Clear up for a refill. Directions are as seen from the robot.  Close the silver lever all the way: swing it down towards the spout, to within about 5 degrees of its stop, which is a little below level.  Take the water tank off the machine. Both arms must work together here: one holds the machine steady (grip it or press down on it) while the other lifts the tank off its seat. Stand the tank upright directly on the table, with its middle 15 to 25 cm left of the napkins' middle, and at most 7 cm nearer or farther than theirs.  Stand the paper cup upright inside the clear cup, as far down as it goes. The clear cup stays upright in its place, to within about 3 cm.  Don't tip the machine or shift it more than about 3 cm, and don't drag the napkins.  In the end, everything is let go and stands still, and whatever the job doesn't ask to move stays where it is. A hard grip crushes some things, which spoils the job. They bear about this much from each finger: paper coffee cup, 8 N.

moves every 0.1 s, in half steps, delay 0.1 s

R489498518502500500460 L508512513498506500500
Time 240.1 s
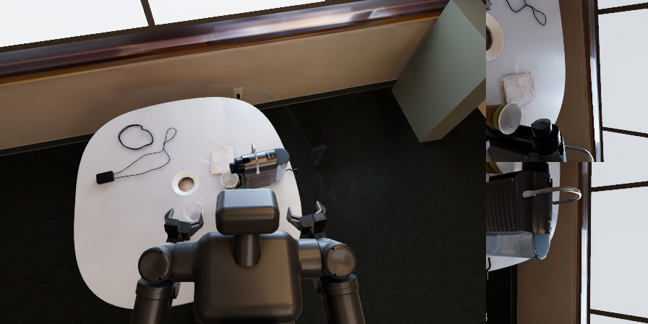C562 R557771352481525595598500519107e574732218 L446777346514528595599498486107e432731214

R479498534504500501460 L518524528496514503500
R454490570509498503460e546576560 L535546557495528505500e411570566
R438490597510498502460e554604591 L549562582491538507500e396592601
R422480613512494502460 L555566595491544509500
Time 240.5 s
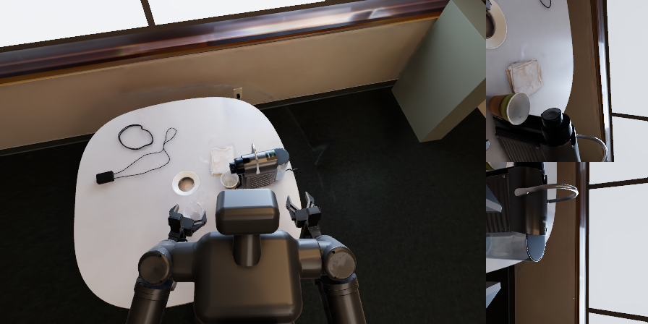C562 R552772361482523596598500518060e577741225 L451785353526533591596499473107e424740222

R421480617513494504460 L556560599493544507500
R424478621515496504467e498600634 L554564601493544509500
R425480621515498504481e500582642 L554566603493544509500
R429482614512496502493 L554566603493542509500
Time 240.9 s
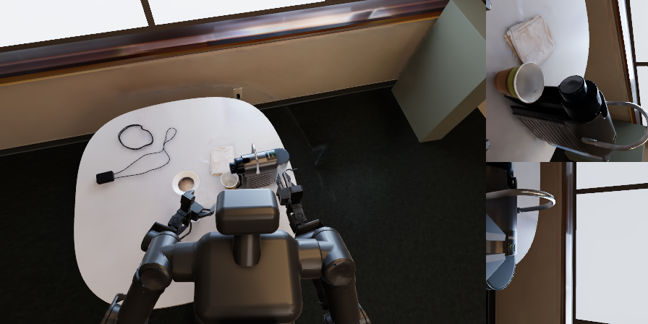C562 R537770383480515597598501520008e578762248 L462801370551542575583500444107e411757248

R434484607508496501500 L552564601493540509500
R447486601506498501500e484534620 L536544579495530507500
R454488596e496522616 L523524559499520504500
R466490570 L511510531500510502500
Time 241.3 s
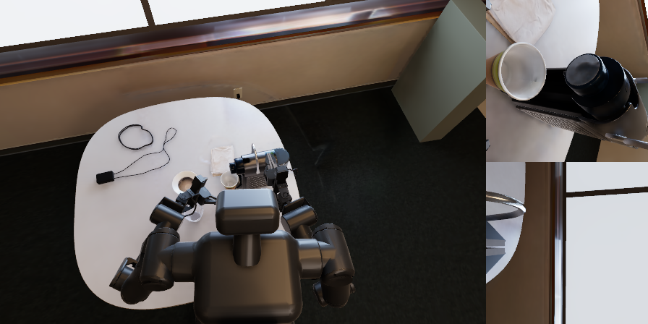C562 R524769406478511597598501522002e574771273 L471813386566549557565500424107e409765275

R475490546 L504500514
R487496522e507500533 L504498501
R495498509e513498518
hold
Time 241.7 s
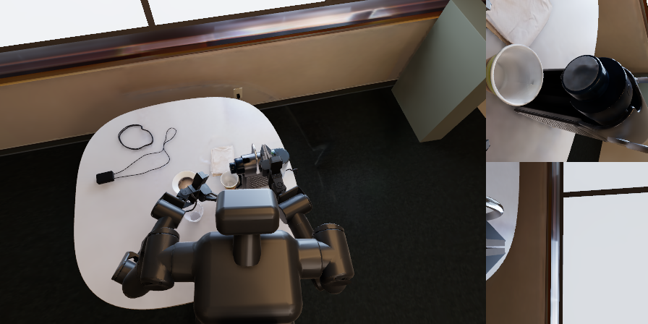C562 R521768412478510597598501522002e574772282 L472814388566549556564500424107e409765279

hold
hold
R488498498
R477498495
R450498491
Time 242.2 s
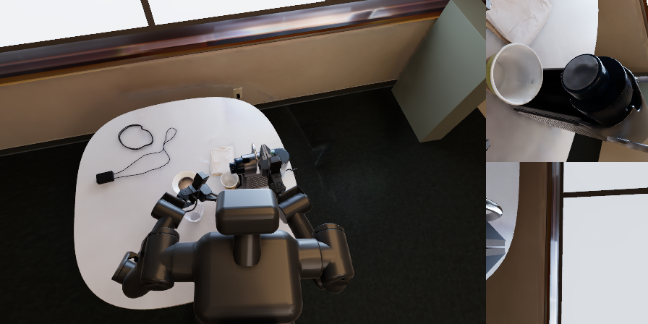C562 R520768412478510597598501522002e574772284 L472814388567549556564500423107e409765279

R431500486e492502528
R416506483e493500531
R414512483
R414524481
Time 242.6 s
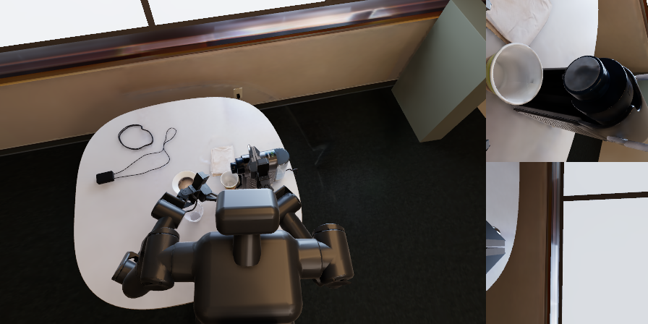C562 R508769409479510597598500521001e571773287 L472814388567549556564500423107e409765279

R416534481
R427546483e482500527
R435552486e491498536
R448556490
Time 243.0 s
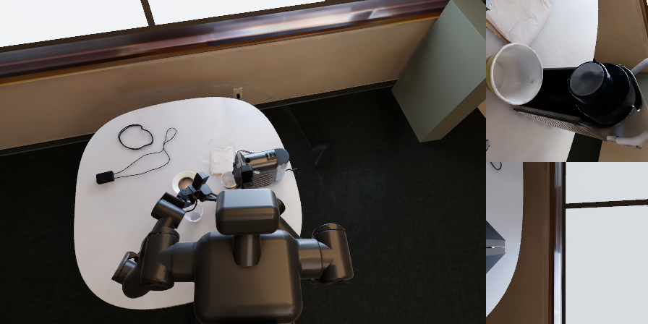C562 R493777406479510597598501521001e565773290 L472814388567549556564500423107e409765279

R454556491
R469554493e491498524
R479550495e501496530
R488538498
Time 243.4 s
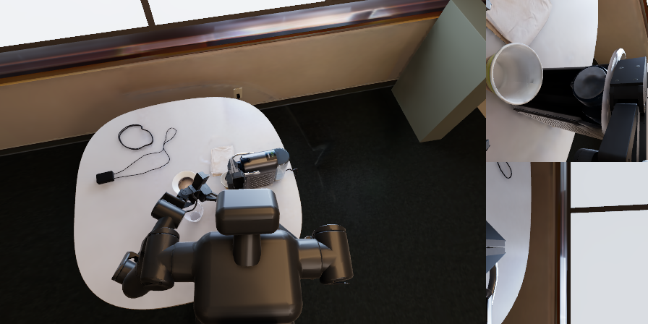C562 R485787404478510597598502522001e562773294 L472814388567549556564500423107e409765279

R491532497
R496526499
R496522499e508496525
R496516501e513494530
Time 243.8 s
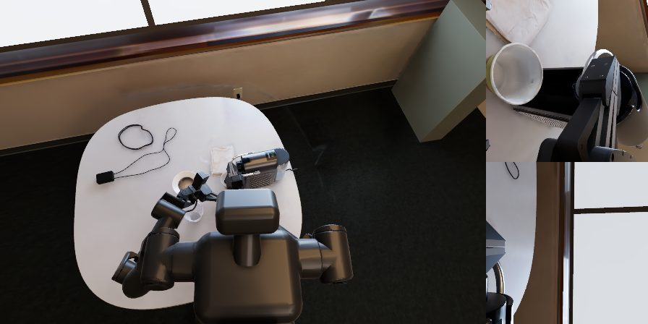C562 R484794404478510597598501522001e562773296 L472814388567549556564500423107e409765279

R496508503
hold
hold
hold
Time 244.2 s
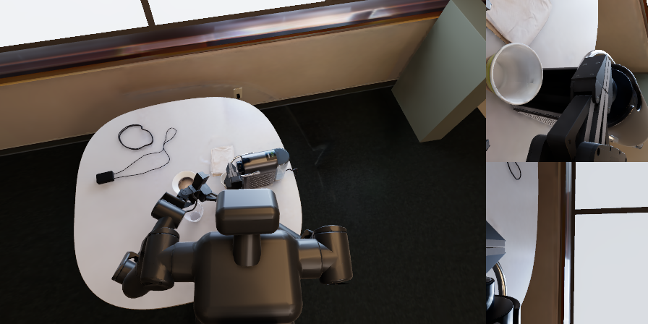C562 R484795404478510597597501522001e563772300 L472814388567549556564500423107e409765279

hold
R500506500
R500512500
R500512500
R500500500500500500500
hold
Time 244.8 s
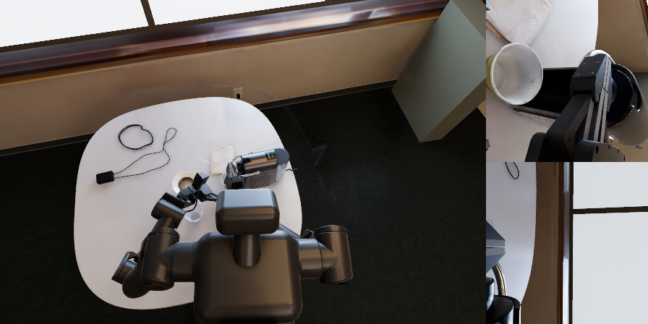C562 R484795404478509597598501522001e563772300 L472814388567549556564500423107e409765279

hold
hold
hold
R502484500496494499500
R504468499491490497500
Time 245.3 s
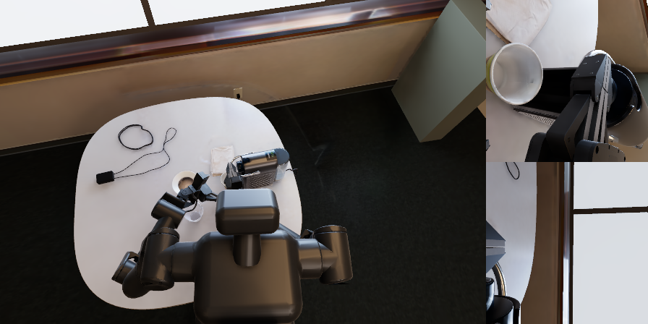C562 R484795404477510597597501523001e564772300 L472814388567549556564500423107e409765279

R513430504485480494500 L500500502
R515402506478472491500e586474543 L503502504
R537398515483466484540e596460560 L514512514
R549420517484460478540 L524520523
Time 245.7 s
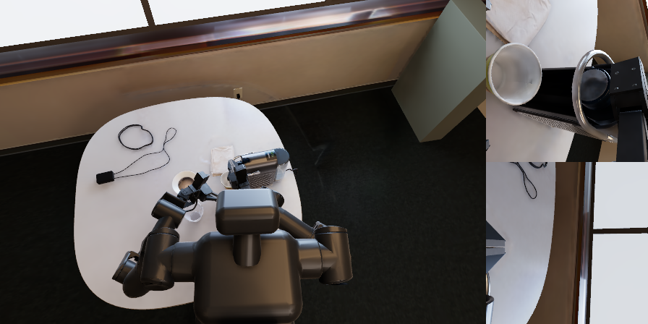C562 R486785403462527589592500539007e577768305 L473814389567549556564500423107e410766280

R572458523486462472540 L538528537
R580472530491460469540 L546534548
R583488528491460467540 L550532547500500498495
R581486528491462469540 L545528546500500500495
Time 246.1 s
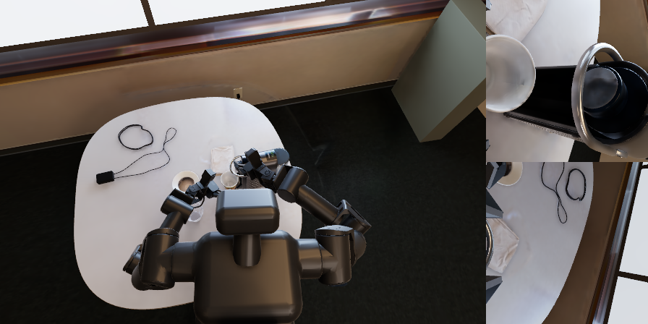C562 R500780405443549566571489570071e597753318 L482821396567549555564500423106e418769288

R581488528489462467535 L536524537500498500495
R583494526489460465522 L529518528500498500495
R581490528489460467510 L517514516500500500495
R581494526489462467500 L510506511500500500495
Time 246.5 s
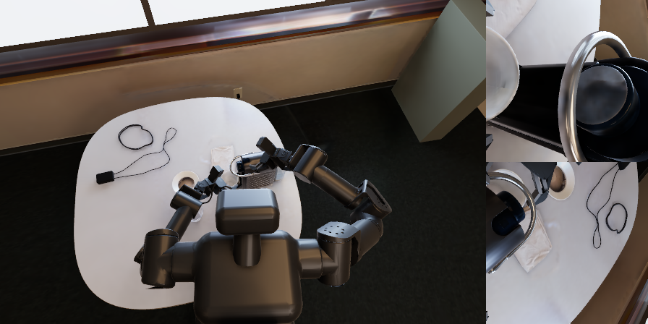C562 R515780408440568541543485589107e607736328 L488825402567549556564500423099e424770294

R581494526489460465500 L503504506500500500495
R581496524489458465500 L500502502500500500495
R581494528489460465500e491448536 L498502500500500500495e487494506
R581498524487460466500 L498502500500500500495e485494506
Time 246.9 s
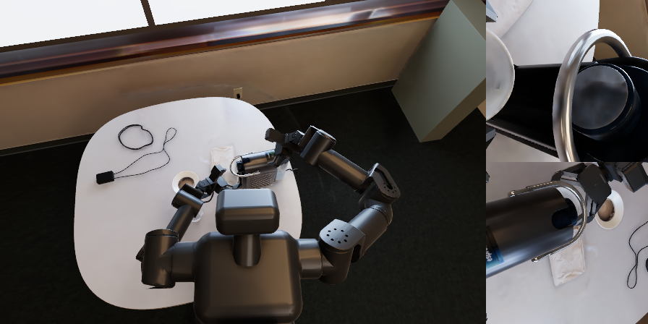C562 R529780410448583518514487598107e609724335 L489825402567549556564499423093e424770295

R572498521487462470500 L492504501500500502495
R570498522488464472500 L494504501500498502495
R551496518490472477500 L498502498500500500495
R533496515496482484500
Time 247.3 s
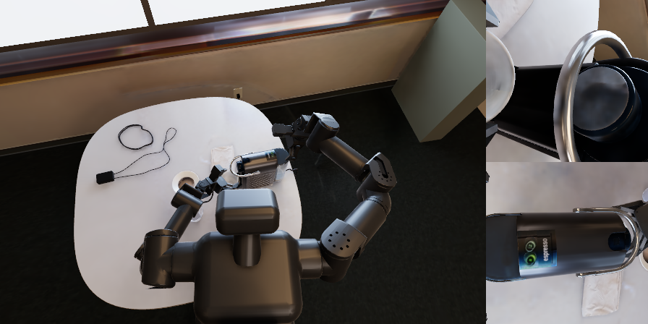C562 R544780413464593497485498599107e605717341 L488825403567549556564500423087e423770296

R513498506499492492500
R505500503
hold
hold
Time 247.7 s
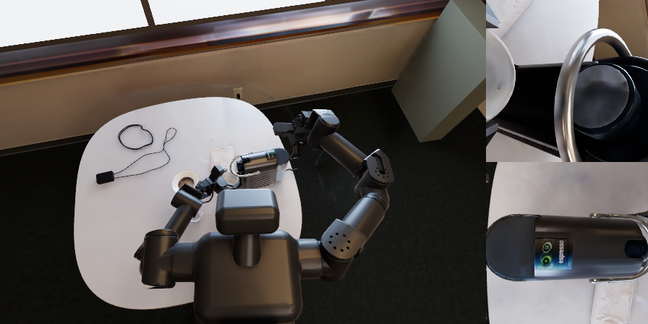C562 R547780415470595494479500598107e603716343 L488825402567549556564500423086e423769296

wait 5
L494496499
L488490498
L474470490
L469454483
L467436471
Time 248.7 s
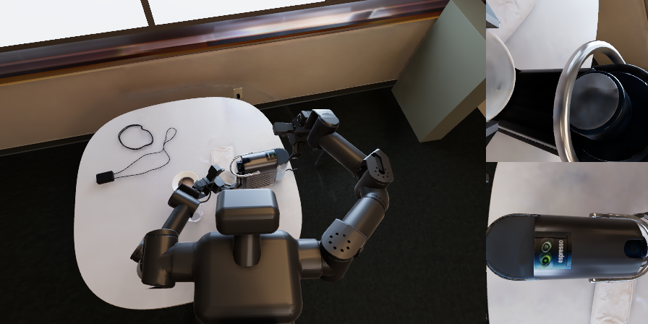C562 R547780415470595494479500598107e603716343 L484822401567549556564500423086e419769294

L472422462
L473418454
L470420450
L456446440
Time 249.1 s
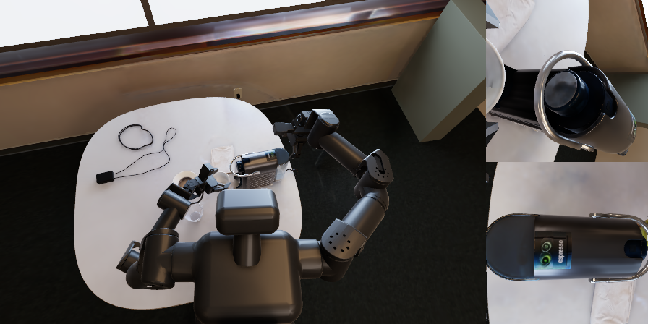C562 R547780415470595494479500598107e603716343 L478807394567549556564500423085e410765285

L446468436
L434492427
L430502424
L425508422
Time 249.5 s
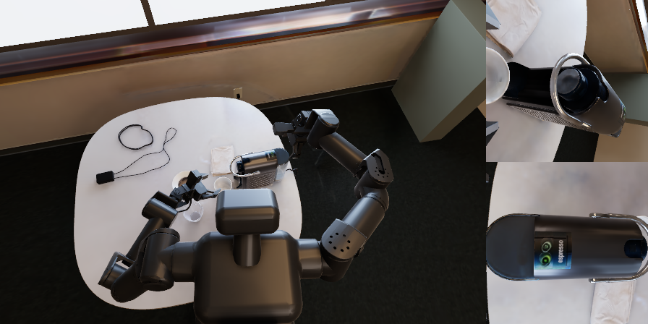C562 R547780415470595494479500598107e603716343 L467800382567548556564501423084e400759273

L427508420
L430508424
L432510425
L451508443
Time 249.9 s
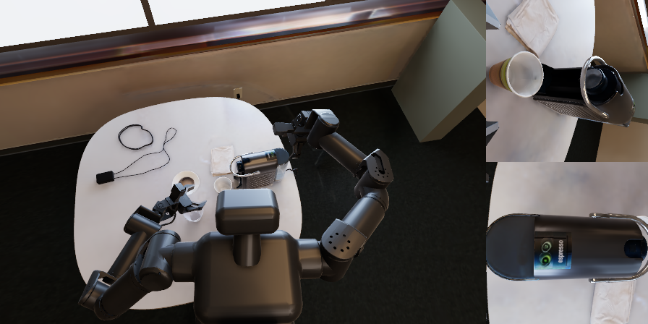C562 R547780415470595494479500598107e603716343 L450801367567548556564501423084e393749258

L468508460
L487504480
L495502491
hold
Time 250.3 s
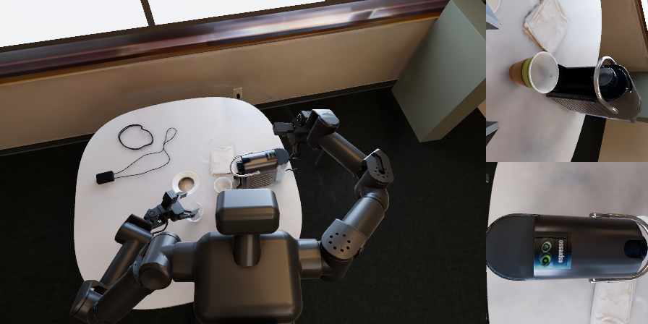C562 R547780415470595494479500598107e603716343 L446802362567549556564500423084e392744253

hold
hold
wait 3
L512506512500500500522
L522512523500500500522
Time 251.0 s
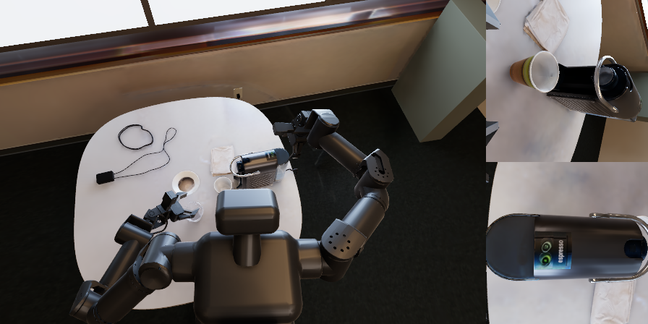C562 R547780415470595494479500598107e603716343 L447802362567549555564500423090e393746255

L544526548500500500516
L561538568500500500505
L571538580
L571536582
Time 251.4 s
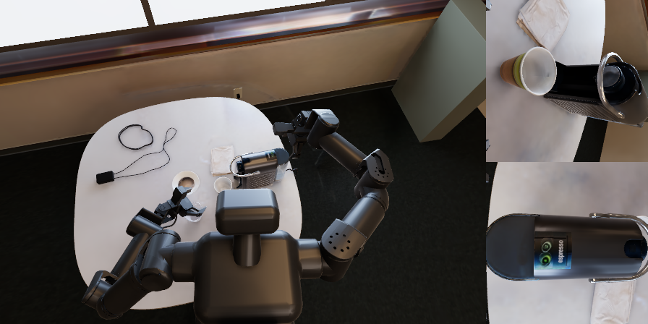C562 R547780415470595494479500598107e603716343 L455809370567550555564499423106e396753262

L554526564
L537514545
L516506524
L505502509
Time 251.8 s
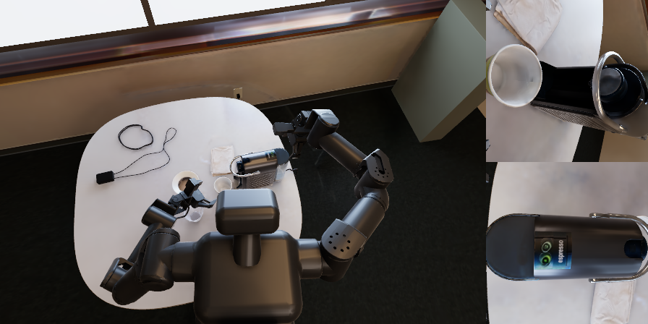C562 R547780415470595494479500598107e603716343 L465814381567549555564500423106e403761273

hold
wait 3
L507506507
L514510512
L532520525
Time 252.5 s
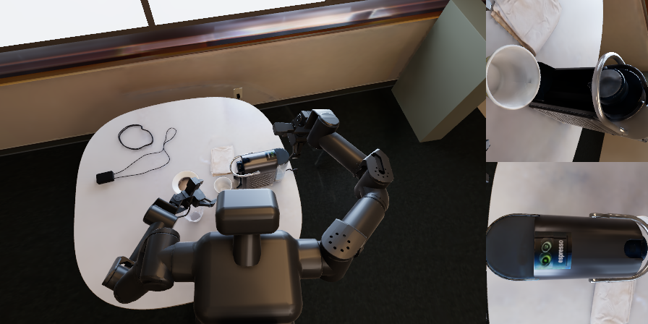C562 R547780415470595494479500598107e603716343 L466815382567549555564500423106e404762274

L544530536
L551532541
L549528543
L542522538502500500495
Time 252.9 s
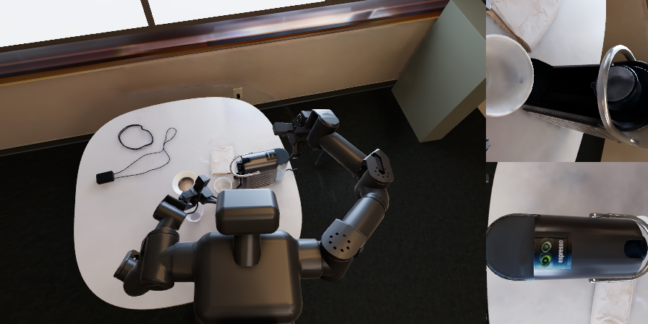C562 R547780415470595494479500598107e603716343 L474822388567550555564500423106e411766281

L535518531502500500495
L523512521500500500495
L514506514500500498495
L505502507500500500495
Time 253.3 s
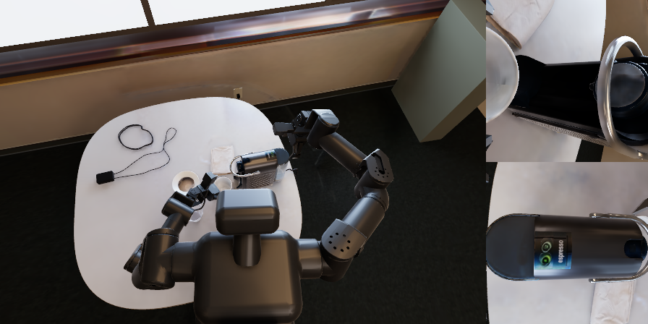C562 R547780415470595494479500598107e603716343 L480825393567550555564500423101e416768287

L502500502500500500495
L502498500500500500495
L502498500502500500495
L502498500502500500495
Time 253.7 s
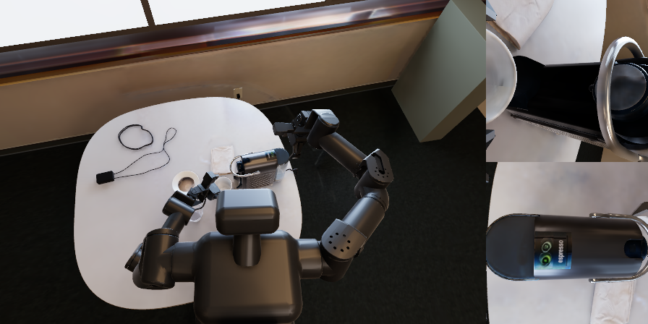C562 R547780415470595494479500598107e603716343 L480826394567550555564500423095e417769287

L502500500500500500495
L500502500500500500495
L500500500500500500495
L500500500500500500495
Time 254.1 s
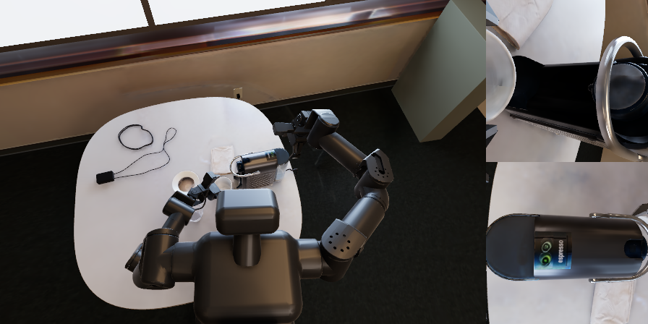C562 R547780415470595494479500598107e603716343 L480826394567549556564500423088e417769287

hold
hold
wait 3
L500500500500500500504
hold
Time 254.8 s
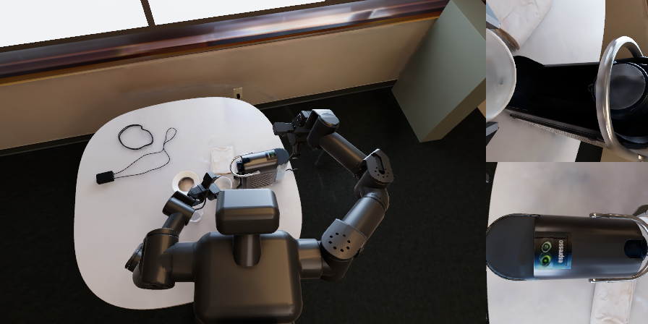C562 R547780415470595494479500598107e603716343 L480826394567549556564500423085e417769287

hold
hold
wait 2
L500500500500500500495
L500500500500500500495
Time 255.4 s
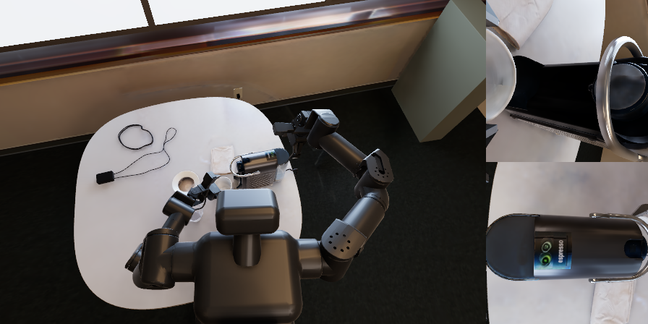C562 R547780415470595494479500598107e603716343 L480826394567549556564500423088e417769287

L500500500500500500495
hold
hold
hold
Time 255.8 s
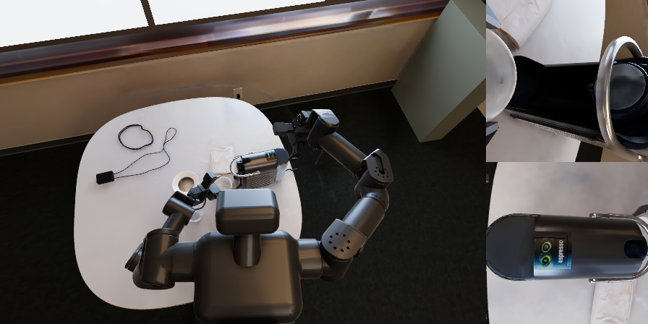C562 R547780415470595494479500598107e603716343 L480826394567549556564500423085e417769287

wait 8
L500492500
L498484498
L493462497
L487446494
L485424492
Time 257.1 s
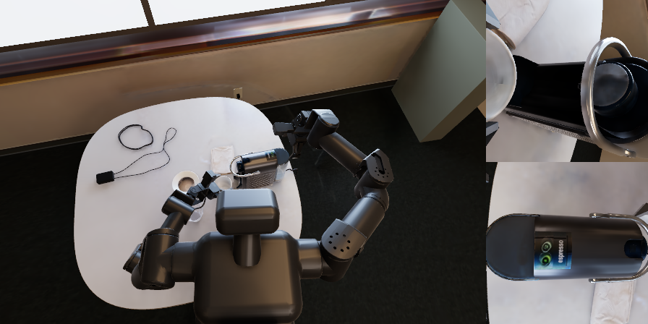C562 R547780415470595494479500598107e603716343 L480820393567550555564500423085e415768286

L484414490
L477420483
L470430476
L451462457
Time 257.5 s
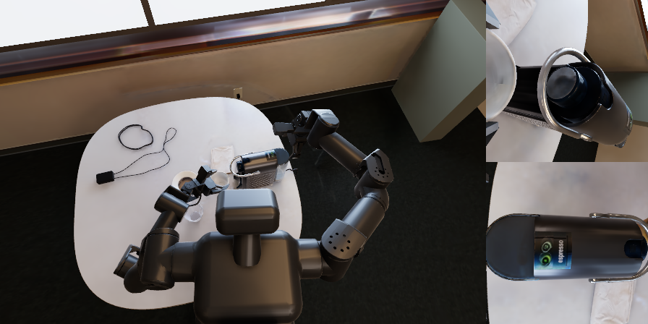C562 R547780415470595494479500598107e603716343 L477804391567549556564500423085e409765282

L441484442
L431504430
L430506428
L430510428
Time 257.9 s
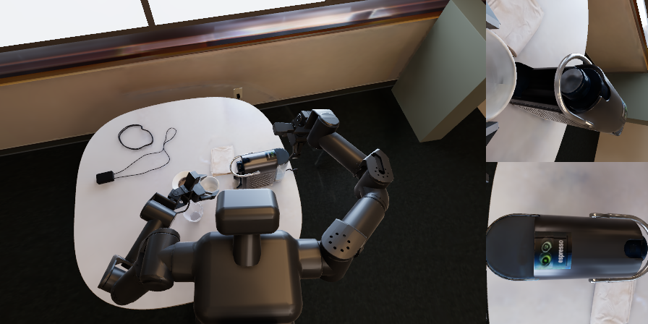C562 R547780415470595494479500598107e603716343 L465800381567548556564500423085e401759271

L430510428
L432510429
L435510431
L453508446
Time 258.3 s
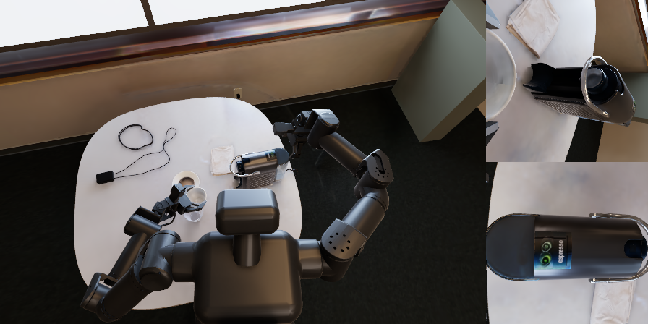C562 R547780415470595494479500598107e603716343 L452801368567548556564501423085e395750258

L468508464
L485504482
L493502493
hold
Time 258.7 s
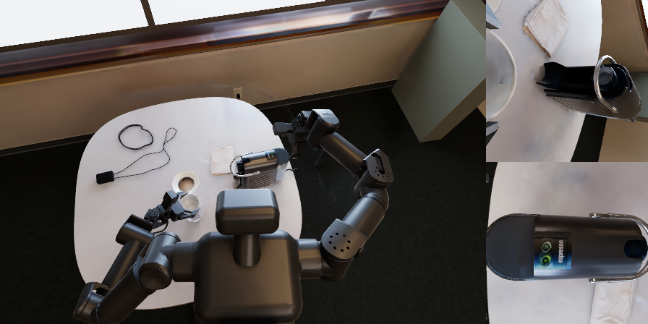C562 R547780415470595494479500598107e603716343 L446802362567549556564500423085e394746252

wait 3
L500510500
L500520500
L500544500
L502560502
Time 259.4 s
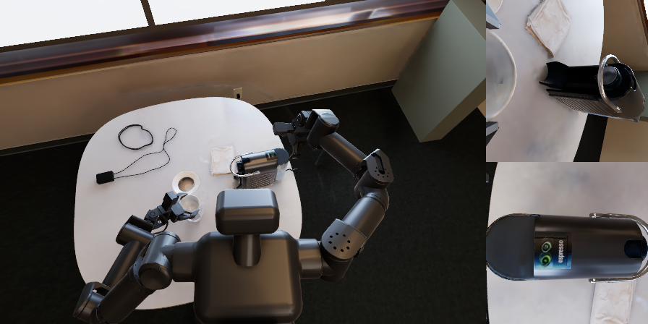C562 R547780415470595494479500598107e603716343 L446805361567550556564500423085e394747252

L502568502
L503566504
L501552504
L502540502
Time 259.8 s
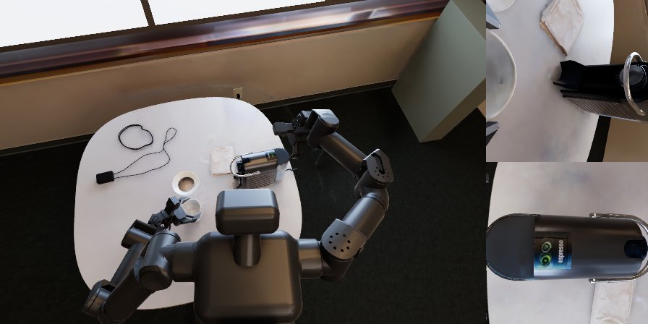C562 R547780415470595494479500598107e603716343 L446818361567550555564500423085e398752255

L503526504
L502520502
L503510504
L502504502
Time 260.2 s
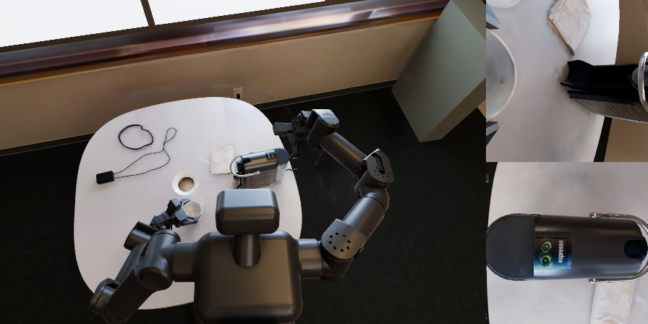C562 R547780415470595494479500598107e603716343 L446823361567549556564500423085e400754257

L500504500500500500522
L500504500500500500522
L502502500500500500516
L502498502500500500505
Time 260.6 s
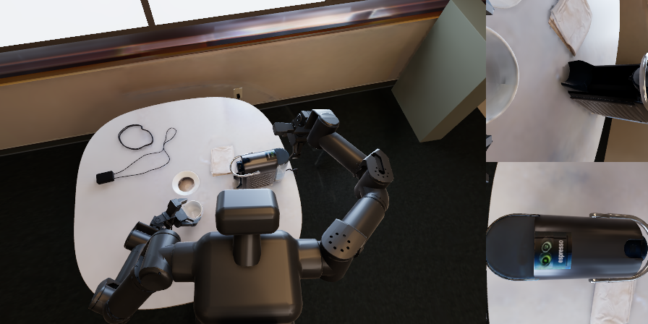C562 R547780415470595494479500598107e603716343 L446823361567549556564500423104e400754257

L502500500
hold
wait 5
L500486500
L500472500
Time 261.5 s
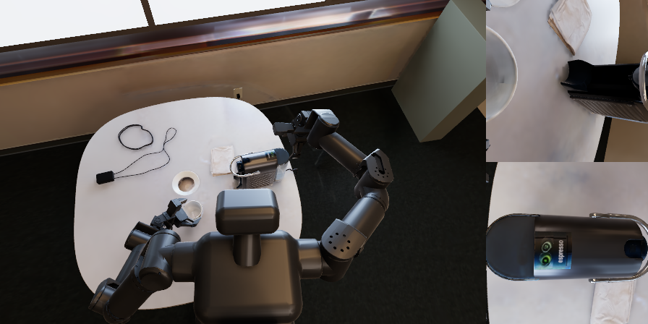C562 R547780415470595494479500598107e603716343 L446823361567549556564500423106e400754257

L503444504
L507424505
R498508500 L536418521502502500460
R494516499 L560426535500502500460
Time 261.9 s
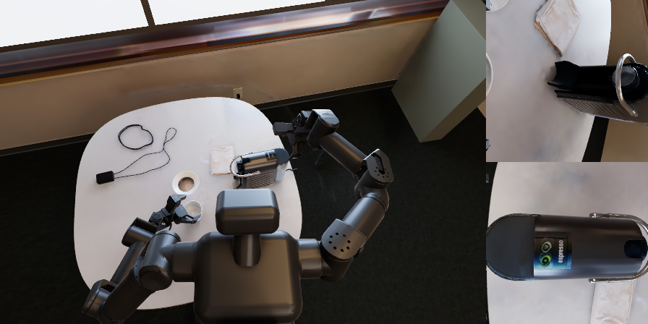C562 R547780415470595494479500598107e603716343 L448812363567550556564500424103e397751256

R487536496 L583428552502502500460
R485554494 L593428563504502499460
R485558492 L599428564504502497460
R485556492 L601426565504502497460
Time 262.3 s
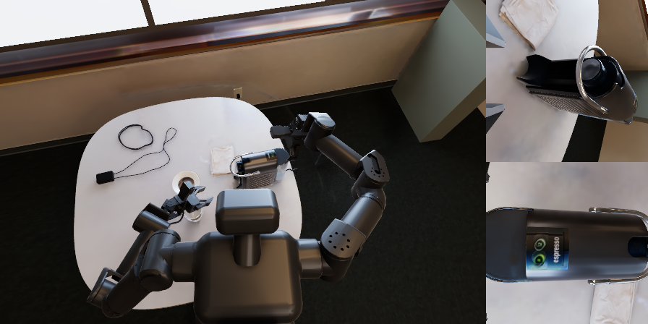C562 R544787415470595494479499598107e601718344 L464800372566551555564499424047e399756264

R485548494 L603424567504502499468
R487544494 L603422567504502499481
R489542494 L599422568506502497493
R489542494 L597424566506502497500
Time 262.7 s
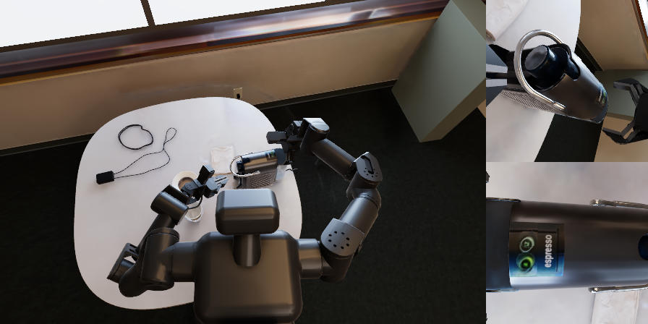C562 R541796414470595494479499598107e598722345 L483788384566551555564499423005e408764282

R489542494 L597440568
R489540494 L600452572
R493530495 L598480574
R497522496 L594502575
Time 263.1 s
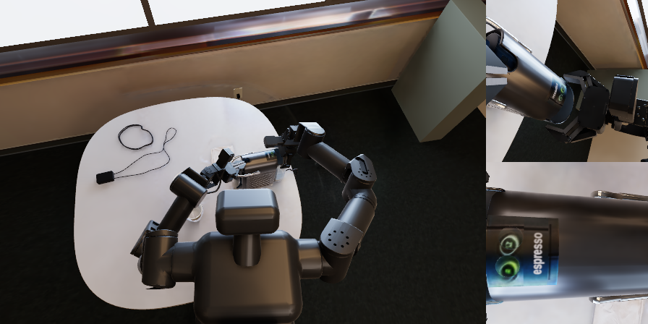C562 R539803413470595494479500598107e595725345 L502779397567550555564500423004e422768301

R500512498 L571518554
R499506496 L548520535
R500504498500500500463 L519524519
R500502498500500500463 L507524507e487494508
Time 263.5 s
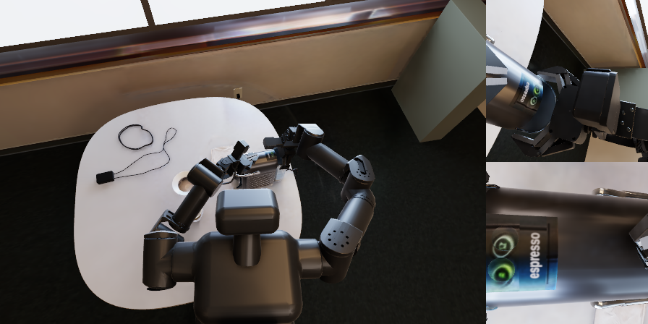C562 R539804413470595494479500598103e594726345 L515782407567549555564500423004e431767311

R500502498500500500471 L498524500e479494505
R500502500500500500481 L492526501
R500502500500500500480 L492528501
R500502500500500500480 L492530499
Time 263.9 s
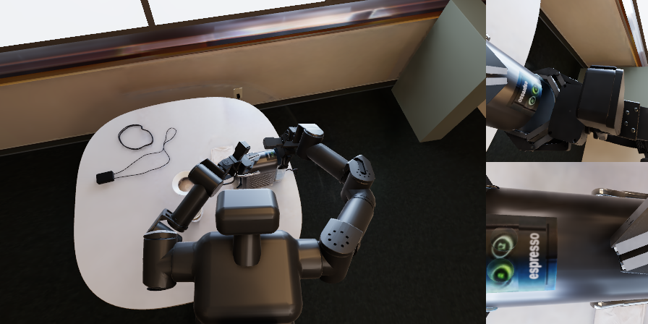C562 R539804413470595494479500598090e594726345 L516784408568547556563500423004e430766312

L491528495
L491528493495500505500
L491528493495500505500e490498502
L491528493495500505500
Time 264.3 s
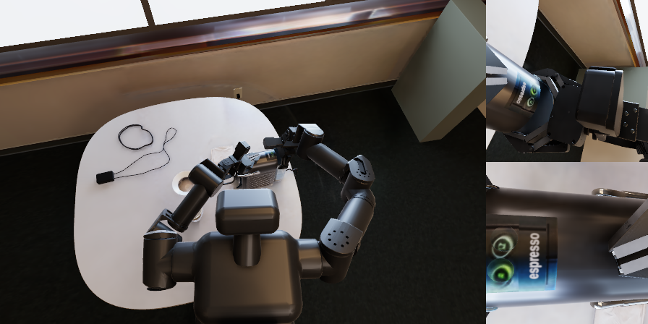C562 R539804413470595494479500598090e594726345 L517784408568546556563501423004e430766312

L491528493495498505500
L491528493494498503500
L491528493494498503500
L491528493495500505500
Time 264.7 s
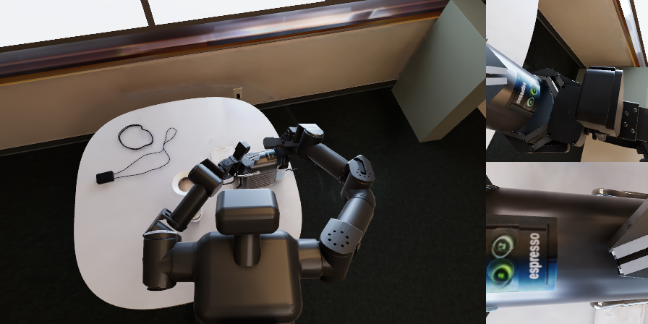C562 R539804413470595494479500598090e595726345 L517784408568546556563501423004e429766312

L491528493495500505500
R502500498 L491528493495500505500
R501498496 L491528493495500505500
R501494496 L491528493495498505500
R502490498 L491528493494498503500
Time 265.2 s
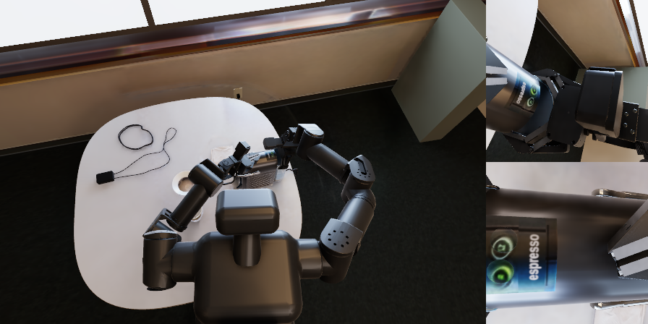C562 R539804413470595494479499598091e595726345 L517784408568546556563501423004e429766312

R502486498 L491528493494500503500
R502482498 L491528493493500505500
R502480498 L489528494493500505500
R502480500 L489528494495498505500
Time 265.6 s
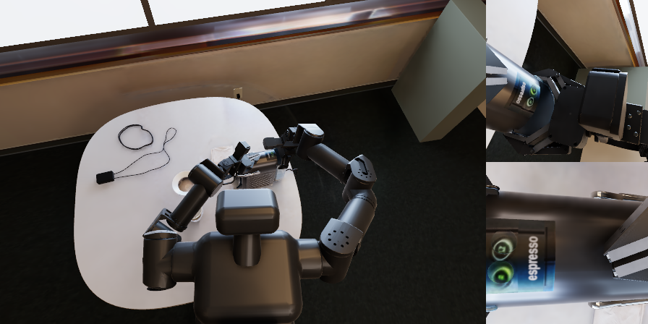C562 R539802413470595495479499598090e596725345 L517784408569546556563501422004e429766312

R506474501 L491528493495498505500
R509462503 L491528493495498505500
R517448503 L489528494495498505500
R518446511 L489528494495498505500
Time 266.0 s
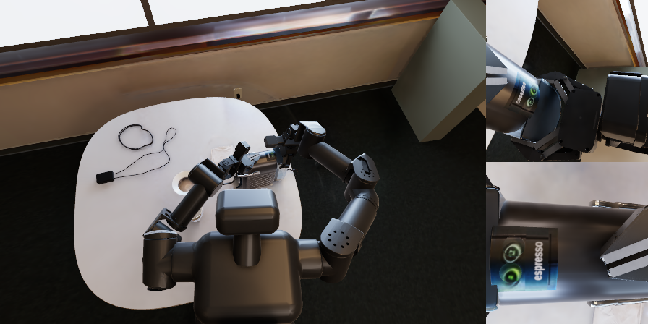C562 R540799412470595493479501598090e597724344 L517784408568546556563501423004e429766312

R520444513 L489528494495500505500
R518444511 L491528493495500505500
R511462508 L489528494495498505500
R503478508 L489528494494498503500
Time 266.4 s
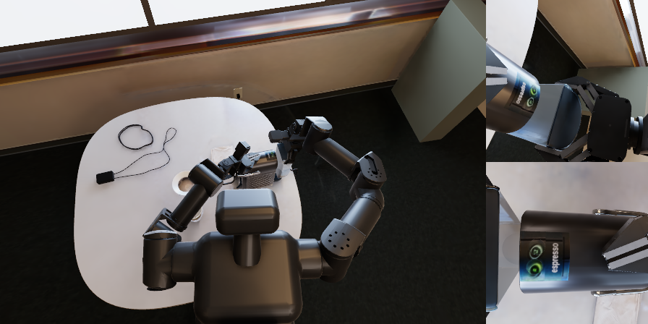C562 R544791413470595493479501598090e600720344 L517784408568546556563501423004e429766312

R499488504 L489528494494498503500
R499490504 L491528493495500505500
R499490504 L491528493493500505500
R499490504 L489528494493498505500
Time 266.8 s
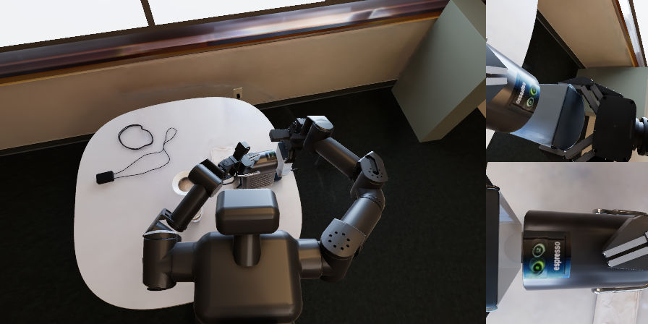C562 R545790413470595493479500598090e601720344 L517784408569546556563501423004e429766312

R499492504 L489528494495498505500
R498494502 L491528493495498505500
L491528493495500505500
L489528494495500505500
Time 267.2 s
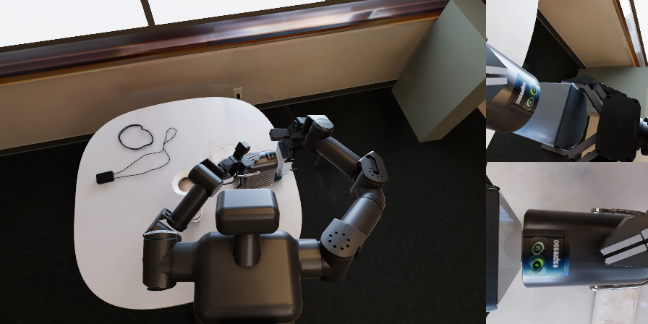C562 R544789414470595494479500598090e601719343 L517784408568546556563501423004e429766312

L489528494495498505500
L489528494495498505500
R504498485 L489518492495498505500
R507496469500498500490 L486510490495500505500
R518492434500494500490 L481488479
R524490407500492500490 L477468469
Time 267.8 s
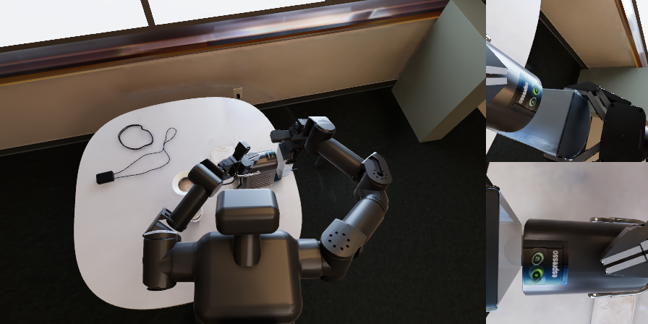C562 R545787409470595494478500598090e605718340 L515784407568548556563501423004e428766311

R526488391498490500490 L477466441501500496540
R521488387498488500490 L475476415505500493540
R486488399500484500490 L473506389501502496540e439510408
R456488412500482500490 L476514380501506496540e434500401
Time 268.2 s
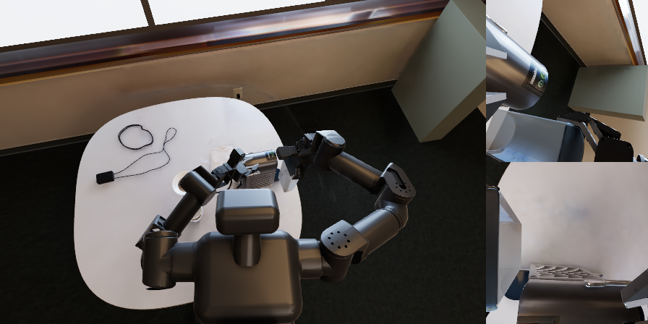C562 R549784386470595491470500595090e617716330 L511777391569545556563500422045e421767300

R420490425500476500490e489522508 L482528385500508498540
R403492436500474500490e468532527 L491536392498508500540
R390492442498472502490 L497538399498508502533
R396492445498474502490 L499538401498510500520
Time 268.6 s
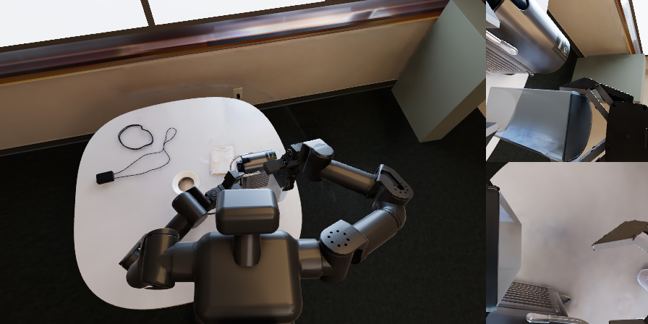C562 R531781373472595486454500589090e614719332 L509782371572544553559501419097e411766284

R425494461500482500490 L499532425496508501509
R449496471500486500490 L498524448496506503500
R478500487500494500490 L498508476
R491502493 L498504490
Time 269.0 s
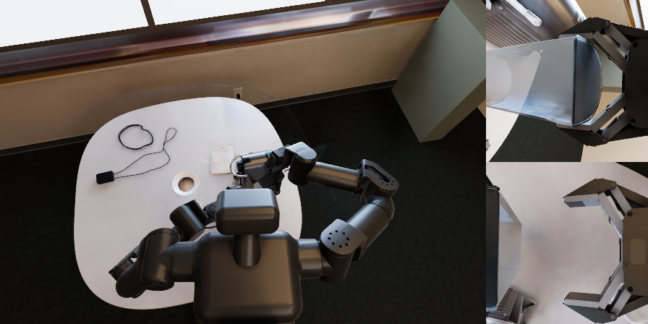C562 R520780368473595483446500584090e608721337 L509786360574545550555500417106e406763277

R500504498
R500504498
R500504498
R500504498
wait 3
L507504505
L514510510
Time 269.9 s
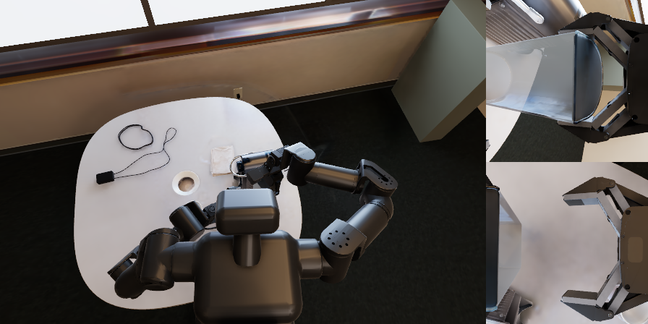C562 R520780367473595483446500584090e608721337 L509787359574545549555500417106e406763277

L529518520
L541524528
L547524531
L547524531
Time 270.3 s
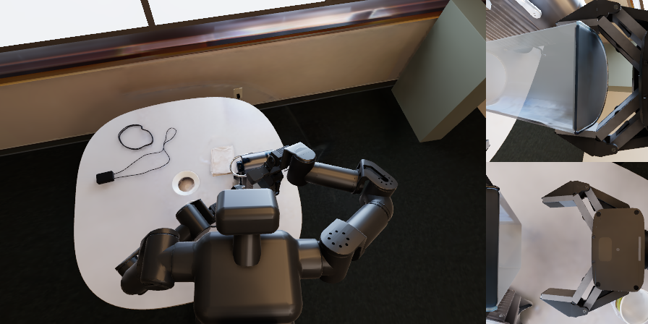C562 R520780367473595483446500584090e608721337 L514791363574545549555500417106e411766281

L545522529
L543520528
L532512521
L523508515
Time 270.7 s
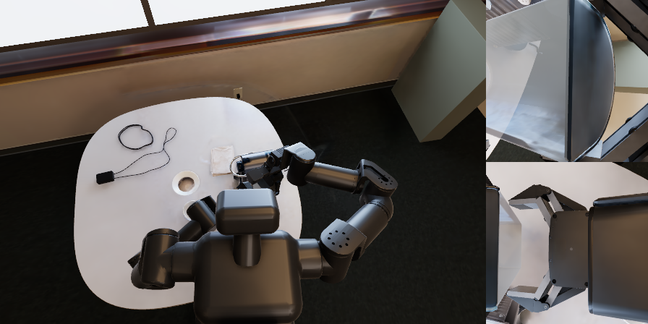C562 R520780367473595483446500584090e608721337 L522796369574545549555500417106e418769286

L511504506500500498460
L504502501500500498460
L502500500500500500467
L500502502500500500477
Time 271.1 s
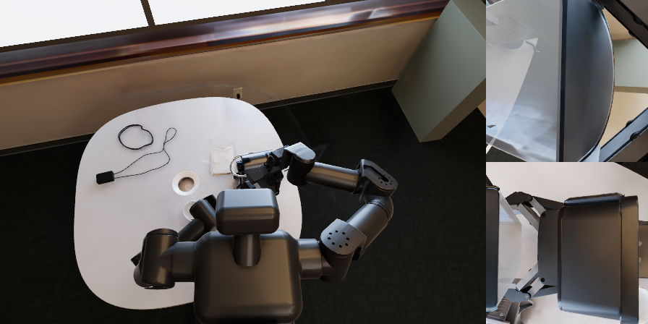C562 R520780368473595483446500584090e608721337 L524796370575544549555500417089e420770287

L500502502500500500477
L500502500500500500477
L500500500
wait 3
R500500498500500500517
R500500498500500500517
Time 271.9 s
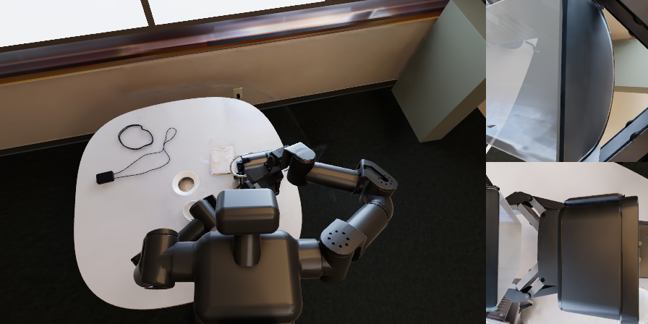C562 R520780368473595483446500584091e608721337 L524796370575544549555500417089e420770287

R500500500500500500514
R500500502500500500505 L504492501
L504492501
L504494501
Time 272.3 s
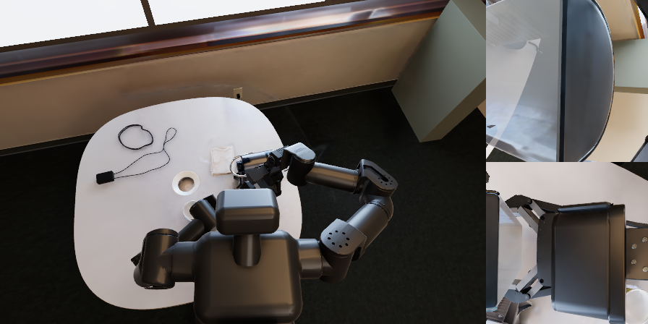C562 R519780367473595483445500584106e608721337 L524797370574545549555500417089e420770287

L502494502
hold
hold
R503492504
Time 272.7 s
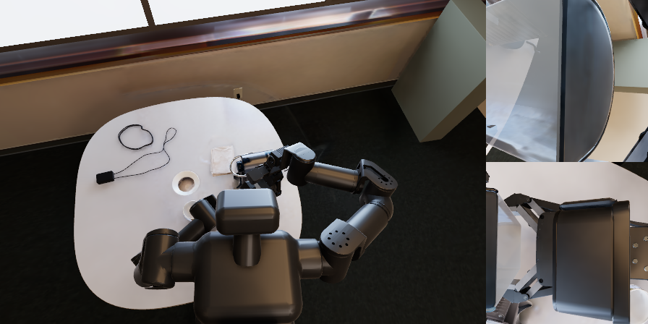C562 R520780367473595483445500584106e608721337 L524797370575545549555500417089e420770287

R505484503
R511458508 L500500500
R518438511 L498500500
R521428519 L476498500500494500490
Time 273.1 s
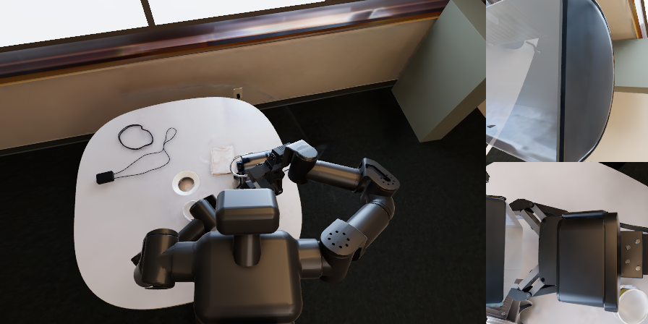C562 R521775368474595482445501584106e609719337 L524796370575545549555500417089e420770286

R521426517 L454498501500490500490
R514444514 L411500502498482502490
R510462511 L383500500498476502490
R507484503 L369502504500472502490
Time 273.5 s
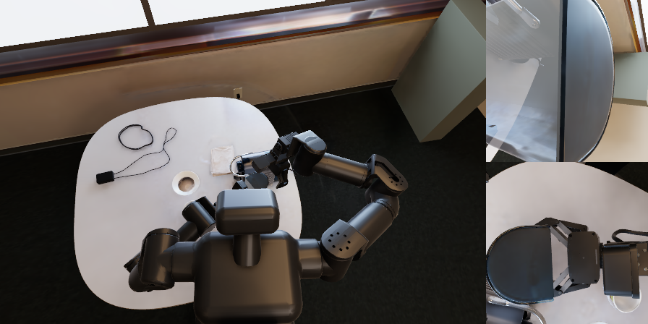C562 R524763371473595483445500584106e611714337 L512794371570544556563500422089e415768281

R504494501 L371504504498472502490
L379508527498472502490
L386508548498472502490
L395510569498472502490
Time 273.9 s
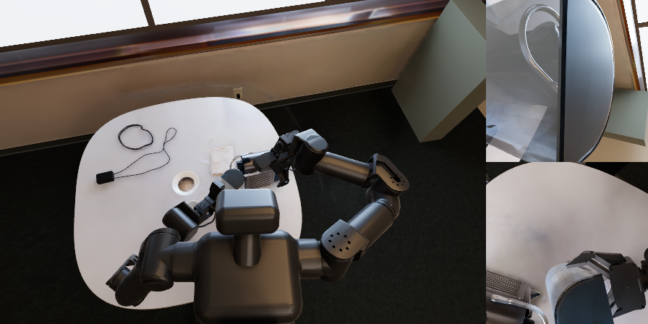C562 R525761371473595483445500584106e611713337 L489794375558544569576499436089e407763271

L401510580498472502490e515510508
L402506588500472502490e523516519
L401504590500472500490
Re500488502 L401504590500472500490
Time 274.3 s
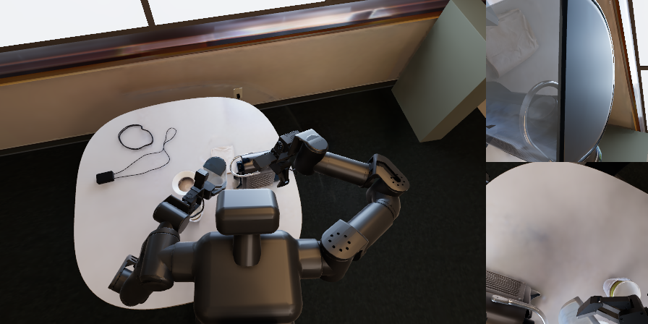C562 R525761371473595483445500584106e611713337 L469795391544545578587499451089e409765273

Re500486502 L401504592500470502490
L403502590500470502490
L406500587500472500490
L406504587500474500490
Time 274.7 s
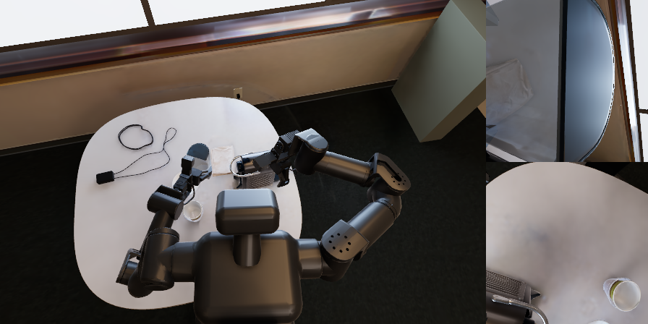C562 R525761371473595483445500584106e611711337 L450796409527545585595500470089e413767281

L406508587500474502490
L418528575502482502490
L435544563502490500490
L445570549
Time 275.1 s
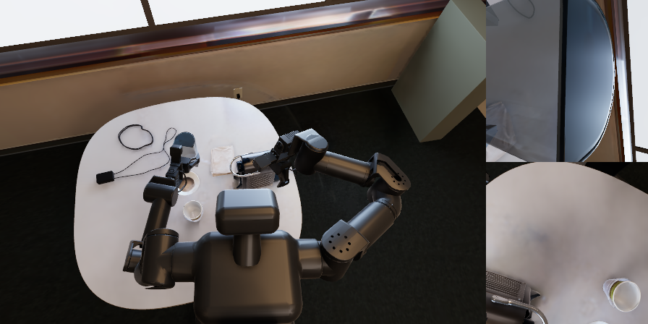C562 R525761371473595483445500584106e611711337 L434800424515544588599500484089e415767292

L452576544
L457576539
L461572536
L472560527
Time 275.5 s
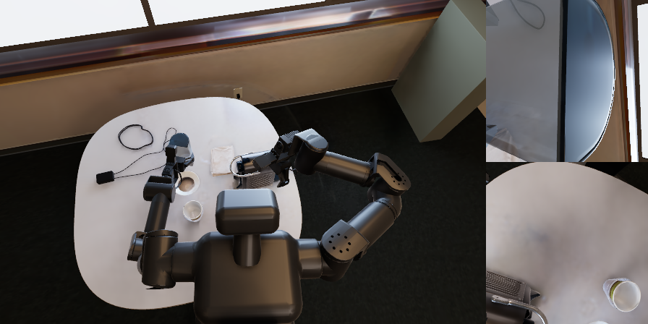C562 R525761371473595483445500584106e611711337 L425815432514545588599499485089e418766301

L480548517
L491534507
L496526503
L498520500
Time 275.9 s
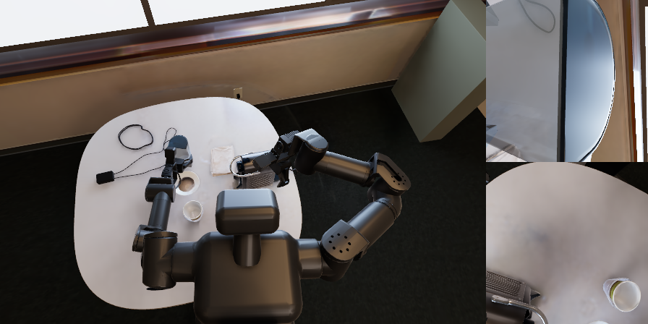C562 R525761371473595483445500584106e611711337 L422824435514545588599499485089e420765308

L498518500
L496512501
L496510501
Re500490502 L497510496
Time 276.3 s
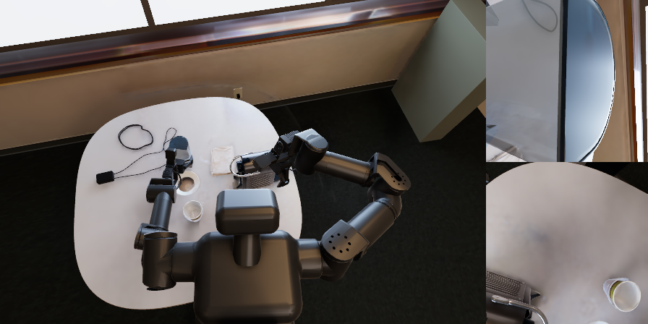C562 R525761371473595483445500584106e611711337 L422826436514544589599499485089e422765310

Re500490502 L497508496
L497508494
L497508494
L497508494
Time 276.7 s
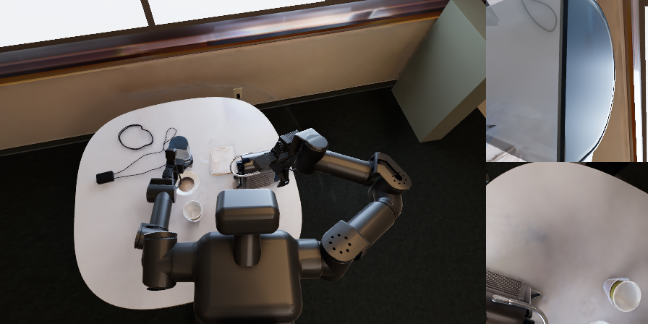C562 R525761371473595483445500584106e611710337 L422826436514544589599499485089e422765310

L497508496
L497508496
L497506496
L497506496
L497506496498500500518
L497506496498500500518
L500502498500500500516
L500496502502500500506
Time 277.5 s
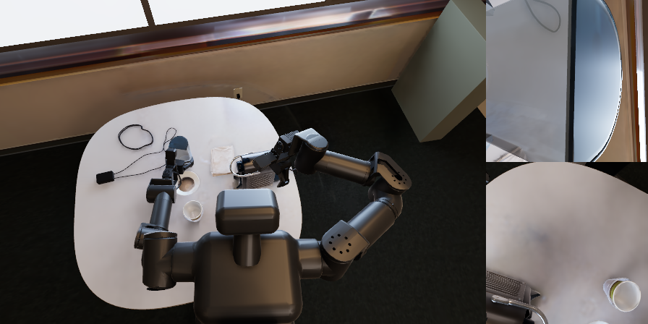C562 R525761371473595483445500584106e611710337 L422828435514545588599500485106e422765310

hold
hold
hold
L498494490
L497488480
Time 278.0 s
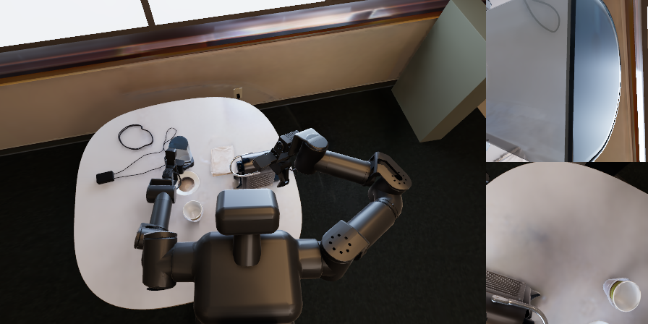C562 R525761371473595483445500584106e611710337 L422827435514544589599500485107e421765309

L492474459
L489462443
L488448433
L487440431
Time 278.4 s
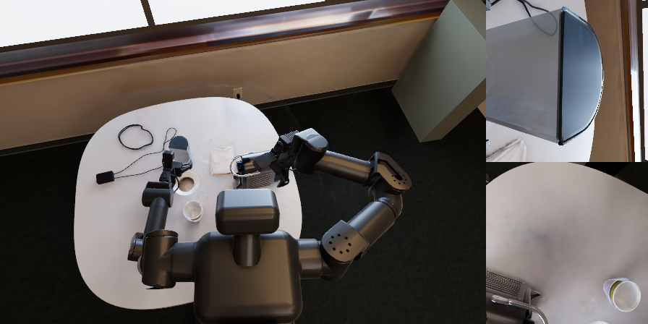C562 R525761371473595483445500584106e611710337 L421819426514544589599499485107e416766297

L490448447
L492464461
L497484478
L497496492
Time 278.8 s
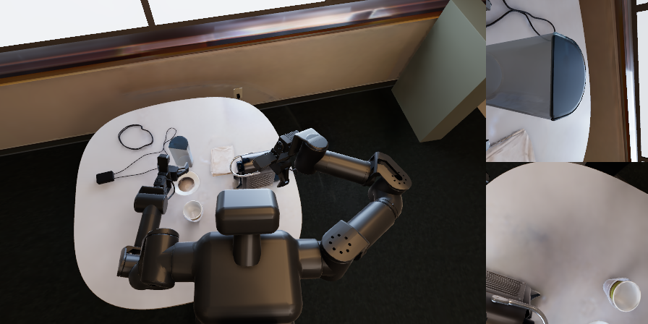C562 R525761371473595483445500584106e611710337 L419810418514544589599500485107e411766287

hold
hold
hold
hold
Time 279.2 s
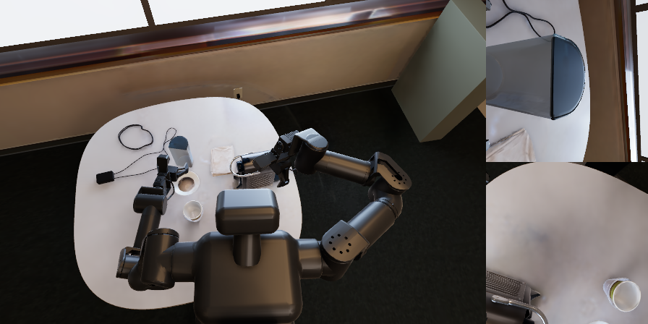C562 R525761371473595483445500584106e611710337 L419811418514544589599500485107e410766286

hold
hold
hold
hold
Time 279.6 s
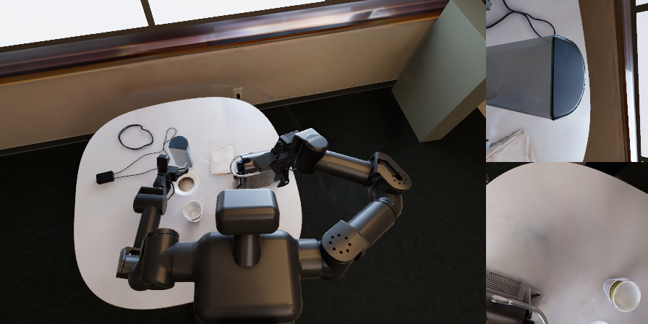C562 R525761371473595483445500584106e611710337 L419811418514544589599500485107e410766286

hold
hold
hold
hold
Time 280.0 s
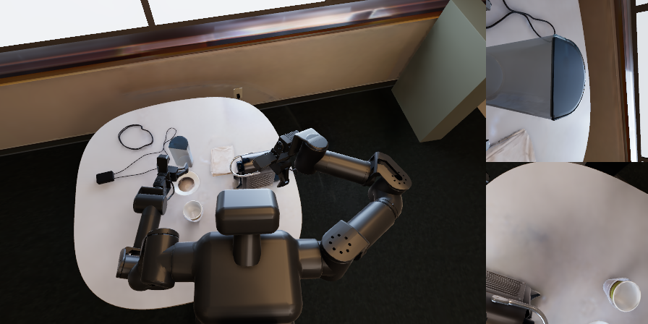C562 R525761371473595483445500584106e611710337 L419811418514544589599500485107e410766286

done
